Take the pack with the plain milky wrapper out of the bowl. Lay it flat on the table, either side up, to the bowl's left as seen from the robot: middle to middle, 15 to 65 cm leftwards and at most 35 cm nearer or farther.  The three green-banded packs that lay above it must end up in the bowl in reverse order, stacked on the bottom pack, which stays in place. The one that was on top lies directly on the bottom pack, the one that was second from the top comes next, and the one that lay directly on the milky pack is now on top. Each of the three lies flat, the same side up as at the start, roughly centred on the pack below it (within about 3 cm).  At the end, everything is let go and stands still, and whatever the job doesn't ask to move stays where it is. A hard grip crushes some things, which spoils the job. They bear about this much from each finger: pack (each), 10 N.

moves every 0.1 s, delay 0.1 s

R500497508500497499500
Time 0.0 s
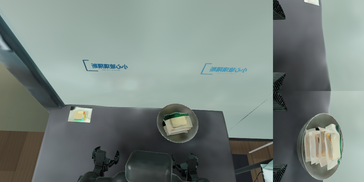C561 R566824322490561578599502511106e581748195 L455822329518560578597501477105e431750203

R500495517499495498500
R501490526499489497500
R500488530499484496500e545517535
R503487529499482494500e550513540
R503488527498481493500
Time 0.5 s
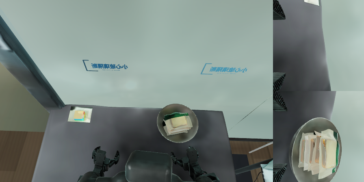C561 R565822330479565573596499529106e592754204 L455822329518560578597501477105e431750203

R502489525498481493500
R503489525499482494500
R503492522498482494500
R504493521498482494500
R502493521498482494500
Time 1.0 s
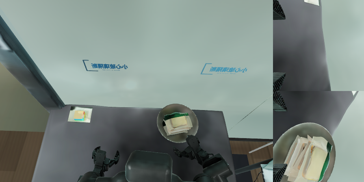C561 R565818340463572559581493559106e612755224 L455822329518560578597501477105e431750203

R502495520498482494500
R502495520498481494500
R502495520498481494500
R503496520498482494500
R502496520498482494500
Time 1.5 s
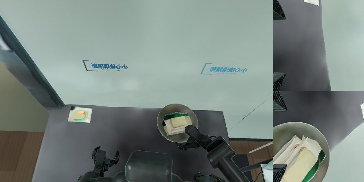C561 R565816348453578540556491582106e626749246 L455822329518560578597501477105e431750203

R502497520498482494500
R502496520498482494500
R502497520497482494500
R502497522498482494500
R501497523498482495500
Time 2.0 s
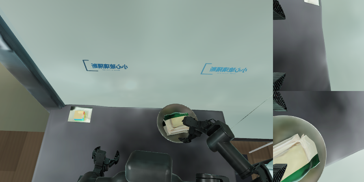C561 R566816355451585519525493597106e628746265 L455822329518560578597501477105e431750203

R500498523498482495500
R500499525498483495500
R499500525498483495500
R500500518499490497500
R500500515499494498500
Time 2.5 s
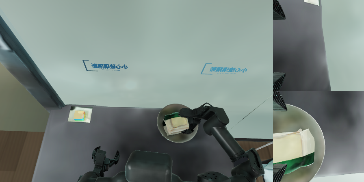C561 R566816365455589500494497600106e621748283 L455822329518560578597501477105e431750203

R501502513499494498500
R499502515499494498500
R500502512499496499500
R500501510500496499500
R501502508500496499500
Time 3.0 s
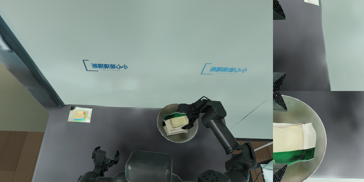C561 R567817371458591494485499599106e616749291 L455822329518560578597501477105e431750203

R500501508500497499500
R500501508499497499500
R499501507499497499500
R499500505
R500500502
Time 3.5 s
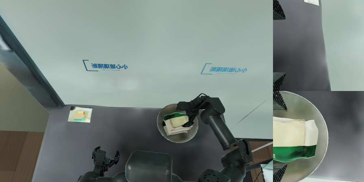C561 R567818374460591491479500598106e613749296 L455822329518560578597501477105e431750203

hold
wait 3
R499510500501501500500
R499520499501503500500
R499530496
R499533496
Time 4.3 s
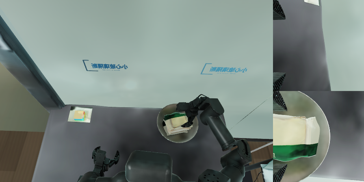C561 R567822375460591493481499598106e612750296 L455822329518560578597501477105e431750203

R498531497499500500495
R498527497499500500495
R498519498499500500495
R499514498499500500495
R499507499500500500495
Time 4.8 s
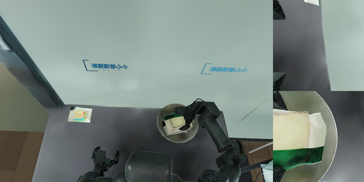C561 R566834374460591492481500598101e608753297 L455822329518560578597501477105e431750203

R500503499500501500495
R500501500500501500495
R501501500500500500495
R501500500500500500495
R500500500500500500495
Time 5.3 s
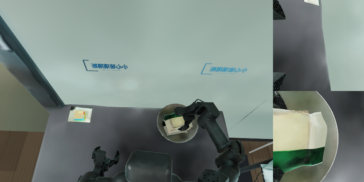C561 R566835373460591492481500598094e607754297 L455822329518560578597501477105e431750203

R500500500500500500495
R500500500500500500495
R500500500500500500495
R500500500500500500495
R500500500500500500495
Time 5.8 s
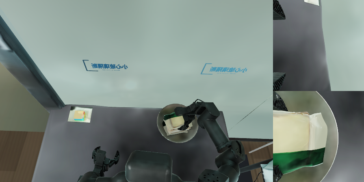C561 R566835373460591492481500598088e607754297 L455822329518560578597501477105e431750203

R500500500500500500495
R500500500500500500495
R500500500500500500495
hold
hold
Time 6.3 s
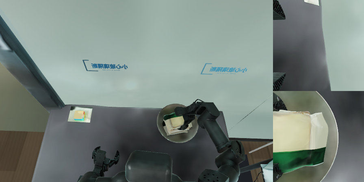C561 R566835373460591492481500598082e607754297 L455822329518560578597501477105e431750203

hold
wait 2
R500500500500500500495
R500500500500500500495
R500500500500500500495
hold
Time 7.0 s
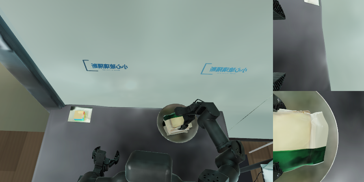C561 R566835373460591492481500598078e608754297 L455822329518560578597501477105e431750203

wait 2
R500493500500500500495
R500487499500500500508
R500475492
R500467484
R500477488
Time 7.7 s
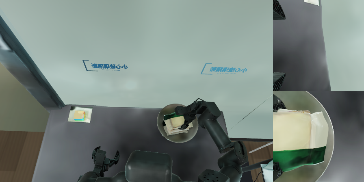C561 R566829371460591492482500598078e610753295 L455822329518560578597501477105e431750203

R500492496
hold
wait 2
R500499489
R500498478
R500497470500501500500
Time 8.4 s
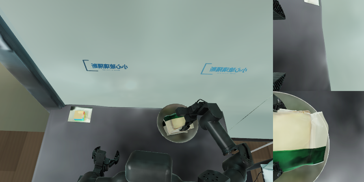C561 R566825367460591492481500598078e615751290 L455822329518560578597501477105e431750203

R500496466
R499497464500501500500
R499497464500502500500
R499497463
R500497463500501500500
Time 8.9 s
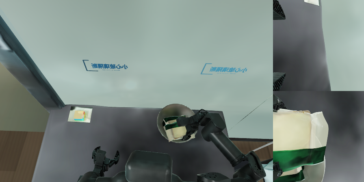C561 R565823351460591494484500599078e624748277 L455822329518560578597501477105e431750203

R500499464500502500500
R500500464
R500502463500501500500
R500504463500501500500
R500508463499501500500
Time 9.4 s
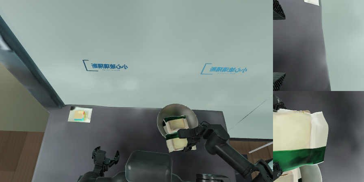C561 R564823334459591496488499599078e631741265 L455822329518560578597501477105e431750203

R500511464499501500500
R500516466
R500520468499501500500
R499525473
R499529476
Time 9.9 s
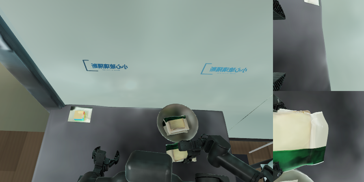C561 R564830319459591497490499599078e634734258 L455822329518560578597501477105e431750203

R499532482
R498534485
R498535489
R499535491
R499533494
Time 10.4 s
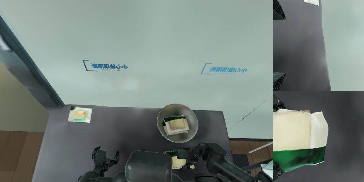C561 R563846312459591496490499599078e632741255 L455822329518560578597501477105e431750203

R499529496
R498523498
R499518500
R499514501
R499512501
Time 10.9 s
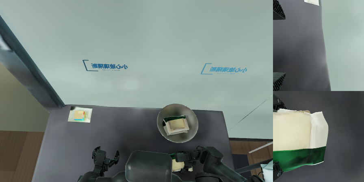C561 R563858310459591496490500599078e627748254 L455822329518560578597501477105e431750203

R498510502
R498508501
R498507501
R498507501
R499507501
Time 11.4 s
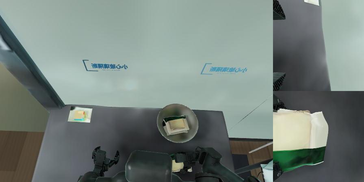C561 R563863310459591496490500599078e625751254 L455822329518560578597501477105e431750203

R499505502
R499503502
R498500502
R498500501
R498500501
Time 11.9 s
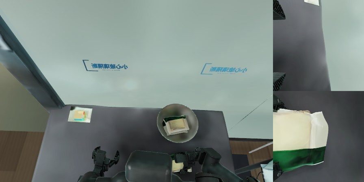C561 R564865310459591496490500600078e624753254 L455822329518560578597501477105e431750203

R498500501
hold
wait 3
R500499500500501500527
R500498500500501500527
R500492500500500500522
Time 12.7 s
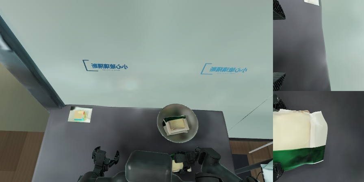C561 R563864310459591496490500600088e625752254 L455822329518560578597501477105e431750203

R502487499500500499510
R503473500
R502461500
R502451506
R502446510
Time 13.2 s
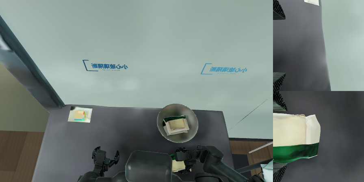C561 R563852311459591496491500600105e629746254 L455822329518560578597501477105e431750203

R502447521
R503450529500499499500
R503462534501498500500
R503473535
R502483534501499500500
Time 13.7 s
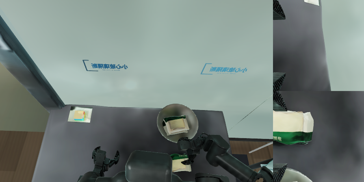C561 R564829322459591495488501599105e633738259 L455822329518560578597501477105e431750203

R501485536
R502489538501499500500
R502491537501498500500
R502494537500498500500
R501496538500498500500
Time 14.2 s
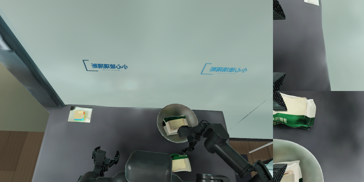C561 R565824339460591494485500599105e628746267 L455822329518560578597501477105e431750203

R501499538
R501500537500498500500
R502503536
R502504537500499500500
R502508536500499500500
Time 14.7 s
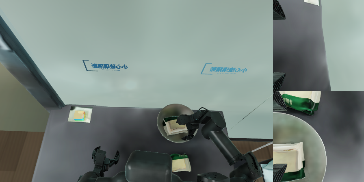C561 R566824356460591492481500598105e620752280 L455822329518560578597501477105e431750203

R502509533
R502507520
R502510513500500500500
R501513511
R501514510
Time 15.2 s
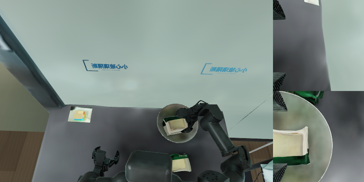C561 R567828368460591492480500598105e612754291 L455822329518560578597501477105e431750203

R501511508
R501509506
R500507505
R501506505
R501506505
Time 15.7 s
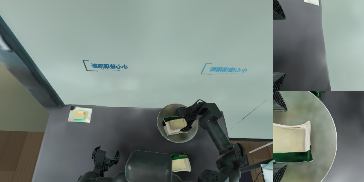C561 R567833372460591492480500598105e608755294 L455822329518560578597501477105e431750203

R501507505
R500506504
R501504502
hold
hold
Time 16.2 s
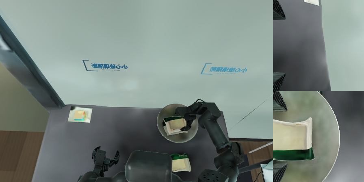C561 R568835373460591492480500598105e606755297 L455822329518560578597501477105e431750203

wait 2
R499508500
R498516501500501500500
R497525499
R498530499
R499529498499501499495
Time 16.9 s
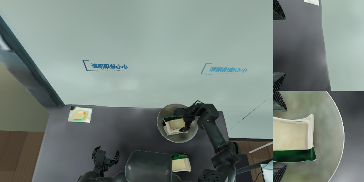C561 R567843374460591493480499598105e603757298 L455822329518560578597501477105e431750203

R499525498499501499495
R499517499499500500495
R499512499499500500495
R500505501500500500495
R500501500500500500495
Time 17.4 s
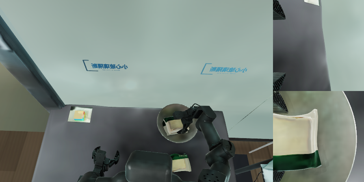C561 R566852373460591492481500598099e597758302 L455822329518560578597501477105e431750203

R501500500500500500495
R501500500500500500495
R501500500500500500495
R501500500500500500495
R501500500500500500495
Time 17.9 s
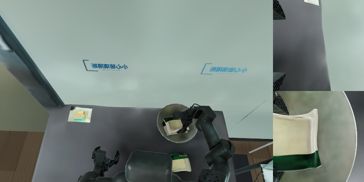C561 R566852373460591492481500598092e597758302 L455822329518560578597501477105e431750203

R500500500500501500495
R500500500500500500495
R500500499500500500495
R501501499500500500495
R500500500500500500495
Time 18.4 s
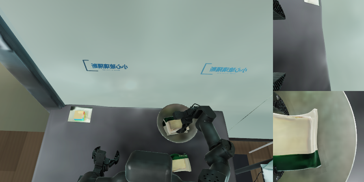C561 R566852374460591492481500598085e597758302 L455822329518560578597501477105e431750203

R501501500500500500495
hold
hold
hold
hold
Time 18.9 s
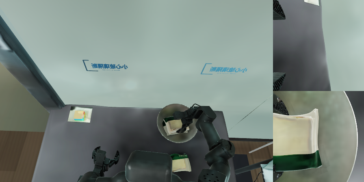C561 R566852373460591492481500598081e597758302 L455822329518560578597501477105e431750203

hold
R499499500500500500495
R499499500500500500495
R500500500500500500495
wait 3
R500494500500501500495
R500488500500501500508
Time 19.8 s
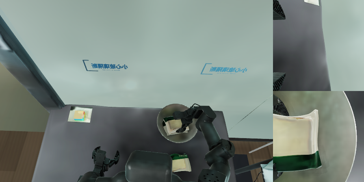C561 R566852374460591492481500598078e598758301 L455822329518560578597501477105e431750203

R499474499
R499465500
R496457500
R494454498
R486455494
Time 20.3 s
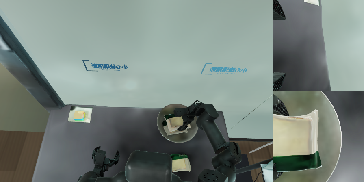C561 R566837373460591492482501598077e605757296 L455822329518560578597501477105e431750203

R481458491
R485476493
R495491498
hold
hold
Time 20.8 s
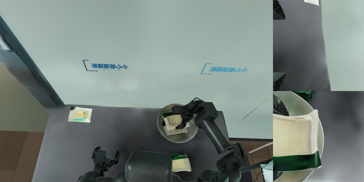C561 R560825371460591493481500598077e609756293 L455822329518560578597501477105e431750203

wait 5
R490499495
R481498490
R473498485500501500500
R468498483
R465498482500501501500
R466499482
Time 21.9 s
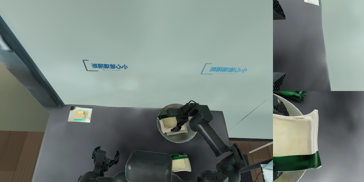C561 R550823365460591493484500599077e608758291 L455822329518560578597501477105e431750203

R466499482500501500500
R466499482500502500500
R465498482
R466499482500502501500
R465500482
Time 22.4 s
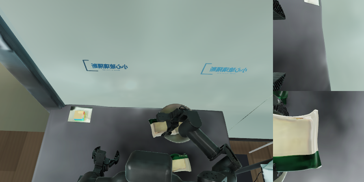C561 R535822358460591495488501599077e604763289 L455822329518560578597501477105e431750203

R466501481500502500500
R466502481
R465502481501501501500
R466505482501502501500
R467509482
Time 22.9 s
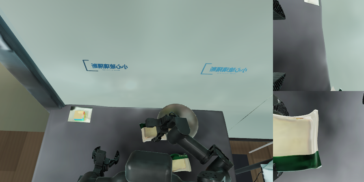C561 R519823350460592497492500600077e597768288 L455822329518560578597501477105e431750203

R470516483
R474521485499500500500
R482528488
R486532492
R491535494
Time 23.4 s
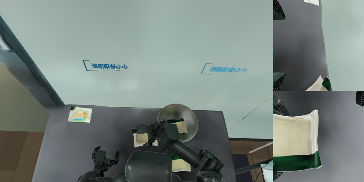C561 R507833344459591497494500600077e589772286 L455822329518560578597501477105e431750203

R493536494
R496536496
R497536496
R498534497
R498529498
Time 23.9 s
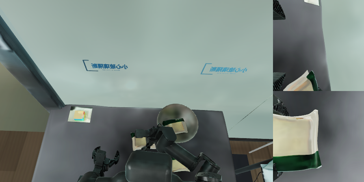C561 R505850343459591497493500600077e585775283 L455822329518560578597501477105e431750203

R498522499
R498518499
R498515499
R498513498
R497510499
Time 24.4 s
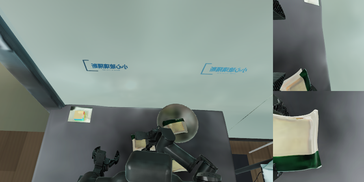C561 R506860343460591497494500600077e582776282 L455822329518560578597501477105e431750203

R497509499e500498504
R498508499e501498504
R500507501
R501507502
R499506501
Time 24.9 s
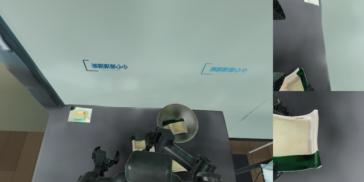C561 R505864342460591497494501600077e581776283 L455822329518560578597501477105e431750203

R497502501
R497500501
R498500501
R498499501
R498499501
R498500501
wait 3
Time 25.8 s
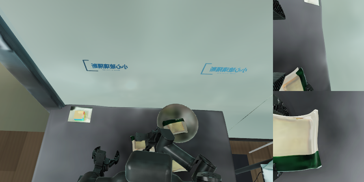C561 R505865342460591497493501600078e581776283 L455822329518560578597501477105e431750203

hold
R500499500500501500517
R500498500500501500517
R500492500500500500514
R501487499500500500506
R504474499
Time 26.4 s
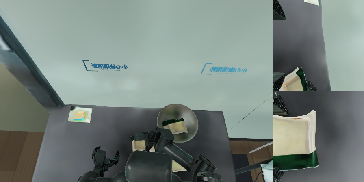C561 R504863343459591497493500600093e582776283 L455822329518560578597501477105e431750203

R506463499
R513454495
R521451491
R527463489
R527476486
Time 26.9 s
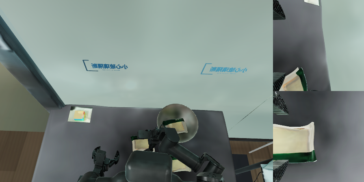C561 R510844340459591497493500600094e591773281 L455822329518560578597501477105e431750203

R530486484
R531489483
R533493483500500500500
R533495482
R534497483
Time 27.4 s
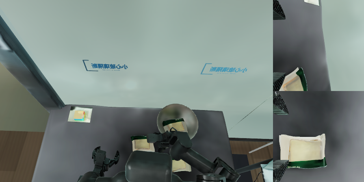C561 R524837332459591497493500600094e605768273 L455822329518560578597501477105e431750203

R534498482499499499500
R534500482
R534501483
R534503483
R534504483
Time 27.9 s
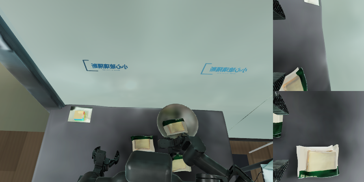C561 R539836323459591497492500600094e618760263 L455822329518560578597501477105e431750203

R534506482500499500500
R534507482
R535510482
R532512484
R522510489
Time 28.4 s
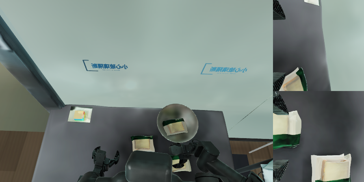C561 R553839315458591497490499600094e627748254 L455822329518560578597501477105e431750203

R516512492
R512514493
R513515493
R510512494
R509510494
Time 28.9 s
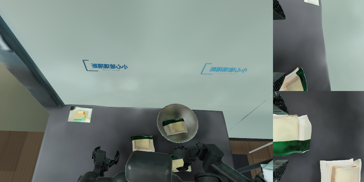C561 R560844312458591497491499600094e629745252 L455822329518560578597501477105e431750203

R507508495
R507508495
R506507496
R506507495
R506507496
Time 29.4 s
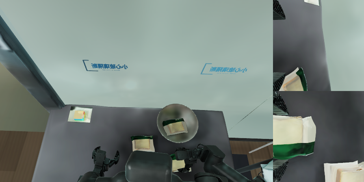C561 R562848311458591497491499600094e629745251 L455822329518560578597501477105e431750203

R505505496
R503502498
R502501498
R502501498
R502501498
R502501498
R502501499
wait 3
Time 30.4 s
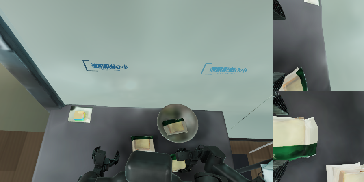C561 R563849310459591497491500600094e629745251 L455822329518560578597501477105e431750203

hold
R500507499500498499495
R500515498500497499495
R496518499500498500495
R496518500500499501495
R495513501500500501495
R497509502500501500495
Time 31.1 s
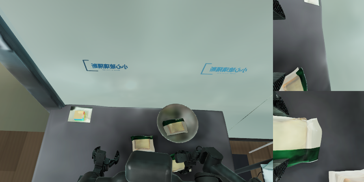C561 R563857309460591495487500599088e627749251 L455822329518560578597501477105e431750203

R497504503500500500495
R499501503500500500495
R499499503500500501495
R498499502500500501495
R499499502501500500495
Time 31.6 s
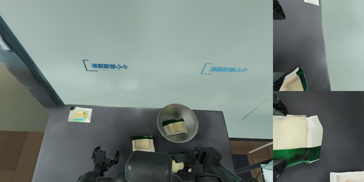C561 R563858309460591494487501599081e626751252 L455822329518560578597501477105e431750203

R499499502501500500495
R498499501
hold
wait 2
R500493501500501500495
R500487501500500500508
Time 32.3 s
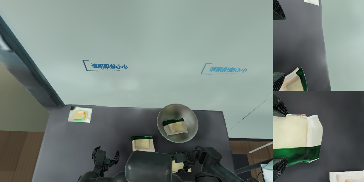C561 R562858309460591495488500599078e626750252 L455822329518560578597501477105e431750203

R501473502
R501463502
R501455508
R501453511
R502456522
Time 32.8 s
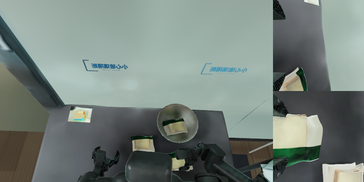C561 R562842311459591495488501599078e631742253 L455822329518560578597501477105e431750203

R503459529
R502475523
R502490511
hold
hold
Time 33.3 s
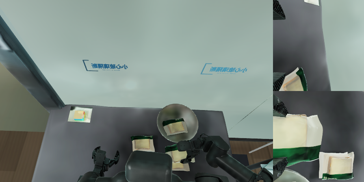C561 R563829319460591495488500599078e633739256 L455822329518560578597501477105e431750203

R501495509
R502490518
R502488530
R502489534501499500500
R501491537
R501493538
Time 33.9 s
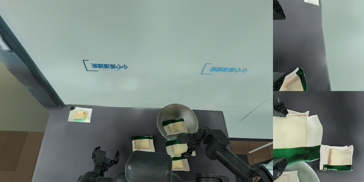C561 R564825330460591494486501599078e630743261 L455822329518560578597501477105e431750203

R501496538501499500500
R502497538
R502498538500499500500
R502499538500499500500
R501501538501499500500
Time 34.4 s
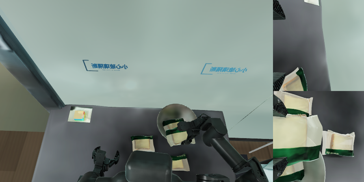C561 R566823347460591493484501599078e623751273 L455822329518560578597501477105e431750203

R502503537501499500500
R502507535500499500500
R502510535
R501515532500499500500
R501519529
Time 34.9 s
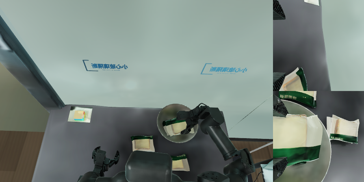C561 R567827365460591493482500598078e614754286 L455822329518560578597501477105e431750203

R502526522
R501530518
R501531511
R501528507
R501522504
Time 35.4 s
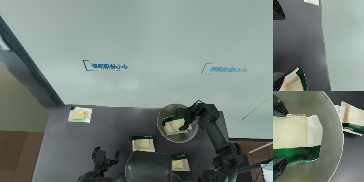C561 R568840374460591493482500598078e605756297 L455822329518560578597501477105e431750203

R501517502
R500514501
R500513500
R500510500
R500508501
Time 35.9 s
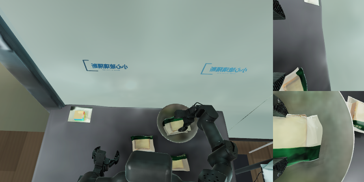C561 R568848374460591493482500598078e600757300 L455822329518560578597501477105e431750203

R500507501
R499507501
R500508501
R500506501
R500502500
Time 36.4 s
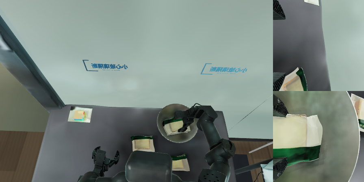C561 R568852374460591493482500598078e597757302 L455822329518560578597501477105e431750203

hold
hold
hold
hold
R501500500500499500517
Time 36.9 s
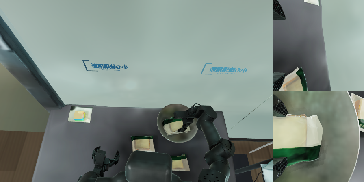C561 R568852375460591493482500598078e597757303 L455822329518560578597501477105e431750203

R501500500500499500517
R500493500500500500514
R498486500500500500506
R500474495
R501465491
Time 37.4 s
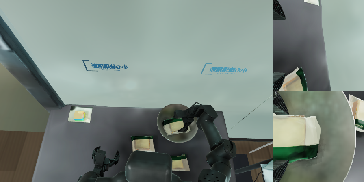C561 R568848374460592492482500598094e600757300 L455822329518560578597501477105e431750203

R500467485
R498473480
R499480472
R499483470500500501500
R499487467500501500500
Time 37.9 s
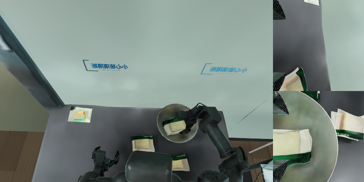C561 R567834366460591493482500598094e612756288 L455822329518560578597501477105e431750203

R499490466
R499492465500501500500
R500493465
R500495465499501500500
R499496465499501501500
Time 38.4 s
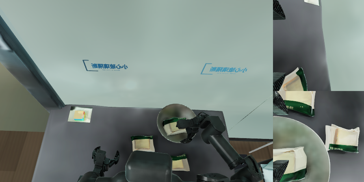C561 R566829349460591494485500599094e622752274 L455822329518560578597501477105e431750203

R499497465500502500500
R500499465
R499501463499501500500
R500502464e511487476
R500506465499501500500e510487477
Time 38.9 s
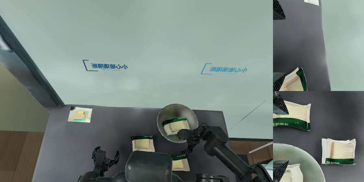C561 R565828333460591495488500599094e629746263 L455822329518560578597501477105e431750203

R499509465
R500515466
R501519469499501500500
R500525474
R500529478
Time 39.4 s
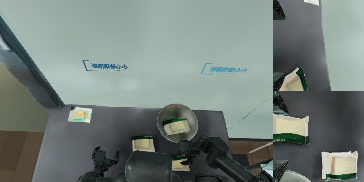C561 R564834318460591496490499599094e632741254 L455822329518560578597501477105e431750203

R500532483
R500532486
R499521491
R499518494
R499518497
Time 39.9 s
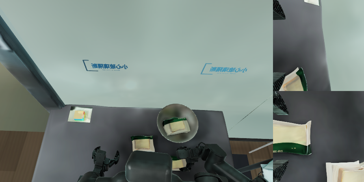C561 R564847312460591496490500599094e629745252 L455822329518560578597501477105e431750203

R500518496
R500514498
R500512499
R499510500
R499508500
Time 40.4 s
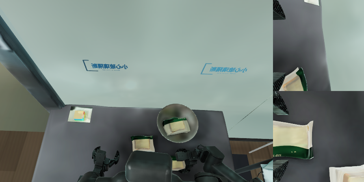C561 R564854310460591495490501599094e627748251 L455822329518560578597501477105e431750203

R499508500
R500508499
R500508499
R500505500
R499502501
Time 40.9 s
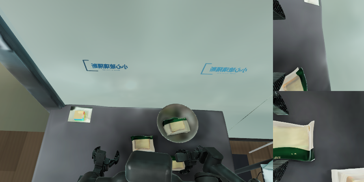C561 R564857310460591495490501599094e626750251 L455822329518560578597501477105e431750203

hold
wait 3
R497508501500498500495
R494515501500496500495
R493518499500497500495
R495518499500499500495
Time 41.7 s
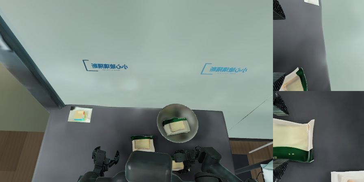C561 R562861310460591494487500599091e624753252 L455822329518560578597501477105e431750203

R497514499500500501495
R499510500500500500495
R500505501500500500495
R499501500500500500495
R500500500500501500495
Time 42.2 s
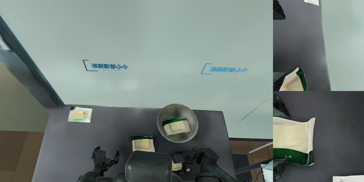C561 R561866310460591494486500599084e621757253 L455822329518560578597501477105e431750203

R500500500500500500495
R500500500500500500495
R500500499500500500495
R500500499500500500495
R501500500
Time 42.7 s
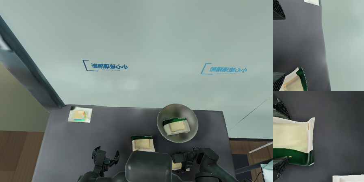C561 R561866310460591495486500599079e621757253 L455822329518560578597501477105e431750203

hold
R501494499500500500508
R501487499
R500473501
R500463502
R500455505
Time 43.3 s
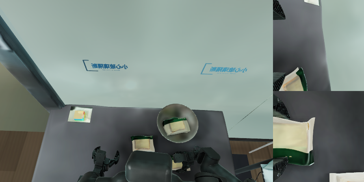C561 R561859310459591494486500599078e624753252 L455822329518560578597501477105e431750203

R501451506
R501450511
R501452514
R501455523
R502458530
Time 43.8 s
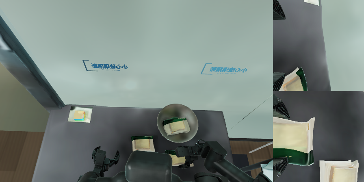C561 R562836314459591493486501599078e631742253 L455822329518560578597501477105e431750203

R501474524
R501490512e499503502
hold
hold
hold
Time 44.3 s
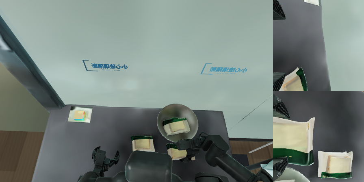C561 R562828321460591495486500599078e631741256 L455822329518560578597501477105e431750203

hold
R500497510
R501495520
R501493531
R501493534500499500500
R501493536
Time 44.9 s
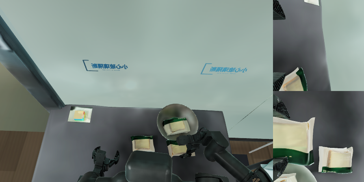C561 R563826328460591493486501599078e629745260 L455822329518560578597501477105e431750203

R502494537
R502495537501499500500
R502496536
R502497536
R502498536501499500500
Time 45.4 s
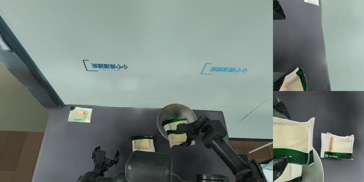C561 R565824344460591493484501599078e623752271 L455822329518560578597501477105e431750203

R502500536
R502501536
R502505535
R502508535500499500500
R502513531
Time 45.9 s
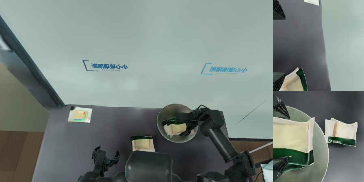C561 R566826361460591492482500598078e615755284 L455822329518560578597501477105e431750203

R502516530
R501521523
R501521518
R501517512
R501514507
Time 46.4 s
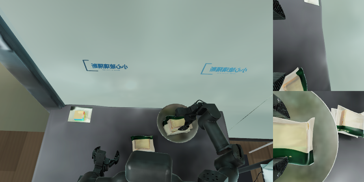C561 R567835372460591492481501598078e607757295 L455822329518560578597501477105e431750203

R500513505
R500512502
R500509502
R500508503
R500507503
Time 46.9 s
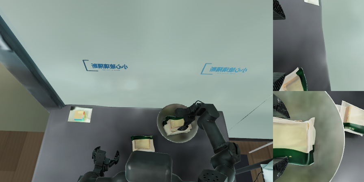C561 R567841374460591492482501598078e603757298 L455822329518560578597501477105e431750203

R500507502
R500507502
R500505502
R500502502
hold
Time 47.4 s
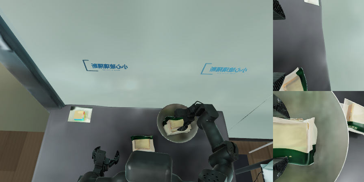C561 R568844374460591492482501598078e601757299 L455822329518560578597501477105e431750203

hold
hold
R500499501501500500516
R500498501501500500516
R500492500500500500513
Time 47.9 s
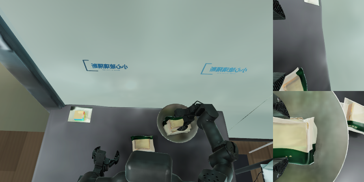C561 R567844375460591492481500598084e601757299 L455822329518560578597501477105e431750203

R501487499499500500506
R496472497
R492462494
R484465491
R479474487501501500500
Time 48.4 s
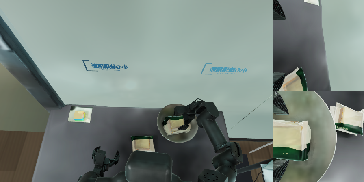C561 R565832374460591492482501598094e605756296 L455822329518560578597501477105e431750203

R473484482
R470490481
R468497480500501500500
R468500479500502501500
R466503478499502501500
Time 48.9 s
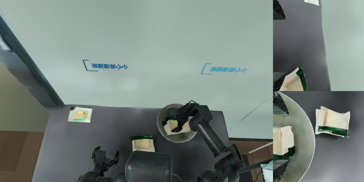C561 R551826367460592494485500599094e607759291 L455822329518560578597501477105e431750203

R467505479
R466506479500501500500
R466508479500502501500
R466509479
R467510479499502500500
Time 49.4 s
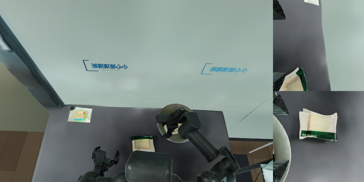C561 R535828358460591496488499599094e602765287 L455822329518560578597501477105e431750203

R468511480
R467512479499501501500
R469514480500502501500
R469515479
R470518479499501500500
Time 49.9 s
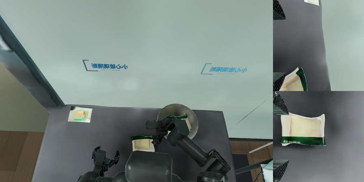C561 R520834351460591498492499600094e595770285 L455822329518560578597501477105e431750203

R474519482
R484514488
R490514491
R492516494
R492516492
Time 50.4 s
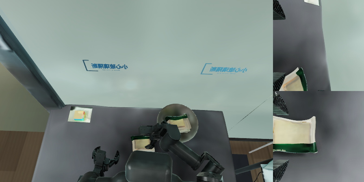C561 R510841346460591498493499600094e589774283 L455822329518560578597501477105e431750203

R494513494
R495510495
R496509496
R496508496
R496508496
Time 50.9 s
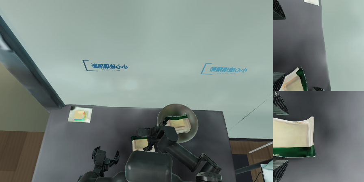C561 R508847344460591498493500600094e586775282 L455822329518560578597501477105e431750203

R496508495
R496507496
R498504497
R499502498
R500501498
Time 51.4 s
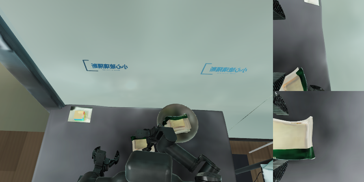C561 R506849343460591497493500600094e585776281 L455822329518560578597501477105e431750203

R500501498
R500501498
R500501498
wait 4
R499506499500502500495
R499512499500502501495
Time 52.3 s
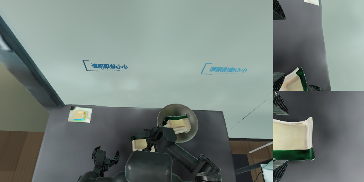C561 R506850343459591498493500600094e584776281 L455822329518560578597501477105e431750203

R498517498499501500495
R498519500499501500495
R496514500500501500495
R498510499500500500495
R499505499500500500495
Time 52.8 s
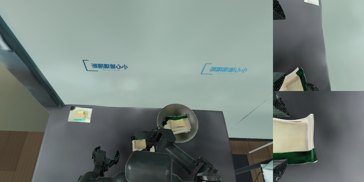C561 R505857343459591498495500600087e582777280 L455822329518560578597501477105e431750203

R500503499499500500495
R499501500499500500495
R499500500500500500495
R499499501500500500495
R500499501500500500495
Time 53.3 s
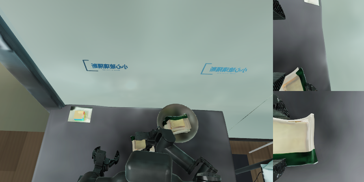C561 R505858342459591498495500600080e582777280 L455822329518560578597501477105e431750203

hold
hold
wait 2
R500493500500500500495
R500486500500500500495
R500470502501500500495
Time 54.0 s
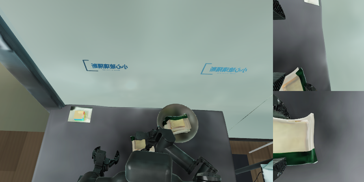C561 R505856342459591497495501600077e582777280 L455822329518560578597501477105e431750203

R502460502501500500508e513493509
R503450504e515491512
R506447505
R512449510
R519452514
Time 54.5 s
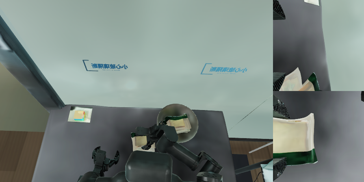C561 R507835343459591497495501600077e588774284 L455822329518560578597501477105e431750203

R516472511
R506489506
hold
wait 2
R510499505500499500500
R519497510
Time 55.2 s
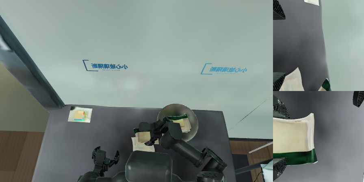C561 R511825346459591498494500600077e593770287 L455822329518560578597501477105e431750203

R529496517500499499500
R532495520
R534494522501499499500
R534494521501499500500
R534495520500498500500
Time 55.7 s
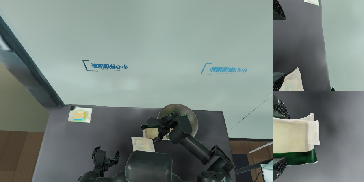C561 R525824352459591496491500600077e600766287 L455822329518560578597501477105e431750203

R535495520500498499500
R534495521501498499500
R533496521501498500500
R534498521500498500500
R535499521
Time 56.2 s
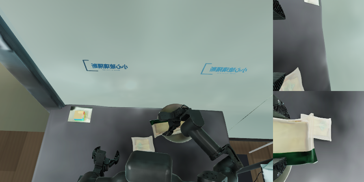C561 R541822360459591494486501599077e606761289 L455822329518560578597501477105e431750203

R535500521501499499500
R534502520501498500500
R533505519500498500500
R534507519
R529512517500499499500
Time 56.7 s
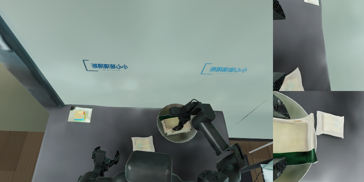C561 R557823369459591492482500598077e609756292 L455822329518560578597501477105e431750203

R524514514
R516513510
R509513506
R504513504
R501512502
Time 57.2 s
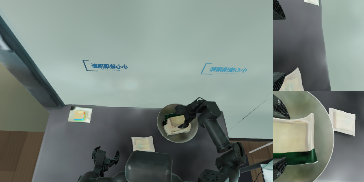C561 R566830373460591492482501598077e608755295 L455822329518560578597501477105e431750203

R501509502
R501507502
R501507503
R501507503
R501507502
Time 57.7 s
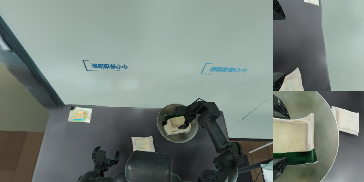C561 R567834374460591492482501598077e606755297 L455822329518560578597501477105e431750203

R501505501
R499502501
R499500501
R499500501
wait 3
R499499501500500500528
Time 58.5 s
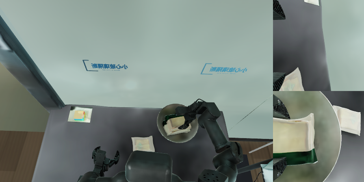C561 R568836374460591492482501598077e605756297 L455822329518560578597501477105e431750203

R499499501500500500528
R500494500500500500523
R501489500500500500510
R503477500
R506469501
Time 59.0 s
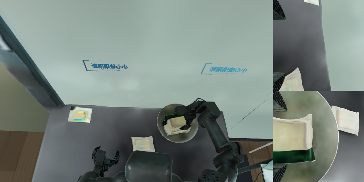C561 R567833375460591492481500598105e606755297 L455822329518560578597501477105e431750203

R511461503
R516457504
R523456507
R526458508
R518475506
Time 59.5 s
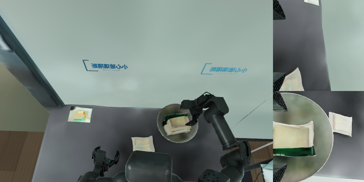C561 R574814375460591491481501598105e612750296 L455822329518560578597501477105e431750203

R507490503e506491501
Re504495500
R502500499
hold
hold
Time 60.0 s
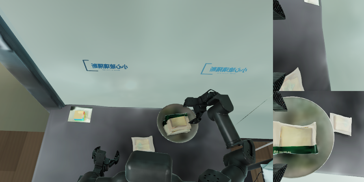C561 R577810376460591492481500598105e615746296 L455822329518560578597501477105e431750203

hold
hold
hold
hold
hold
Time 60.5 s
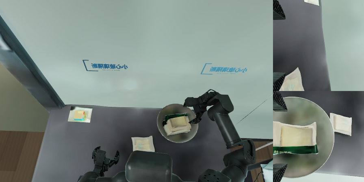C561 R577810376460591492481500598105e615746296 L455822329518560578597501477105e431750203

hold
hold
hold
hold
hold
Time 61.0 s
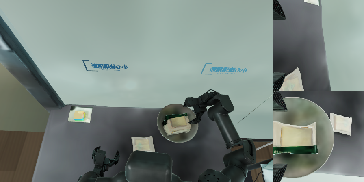C561 R577810376460591492482500598105e615746296 L455822329518560578597501477105e431750203

done
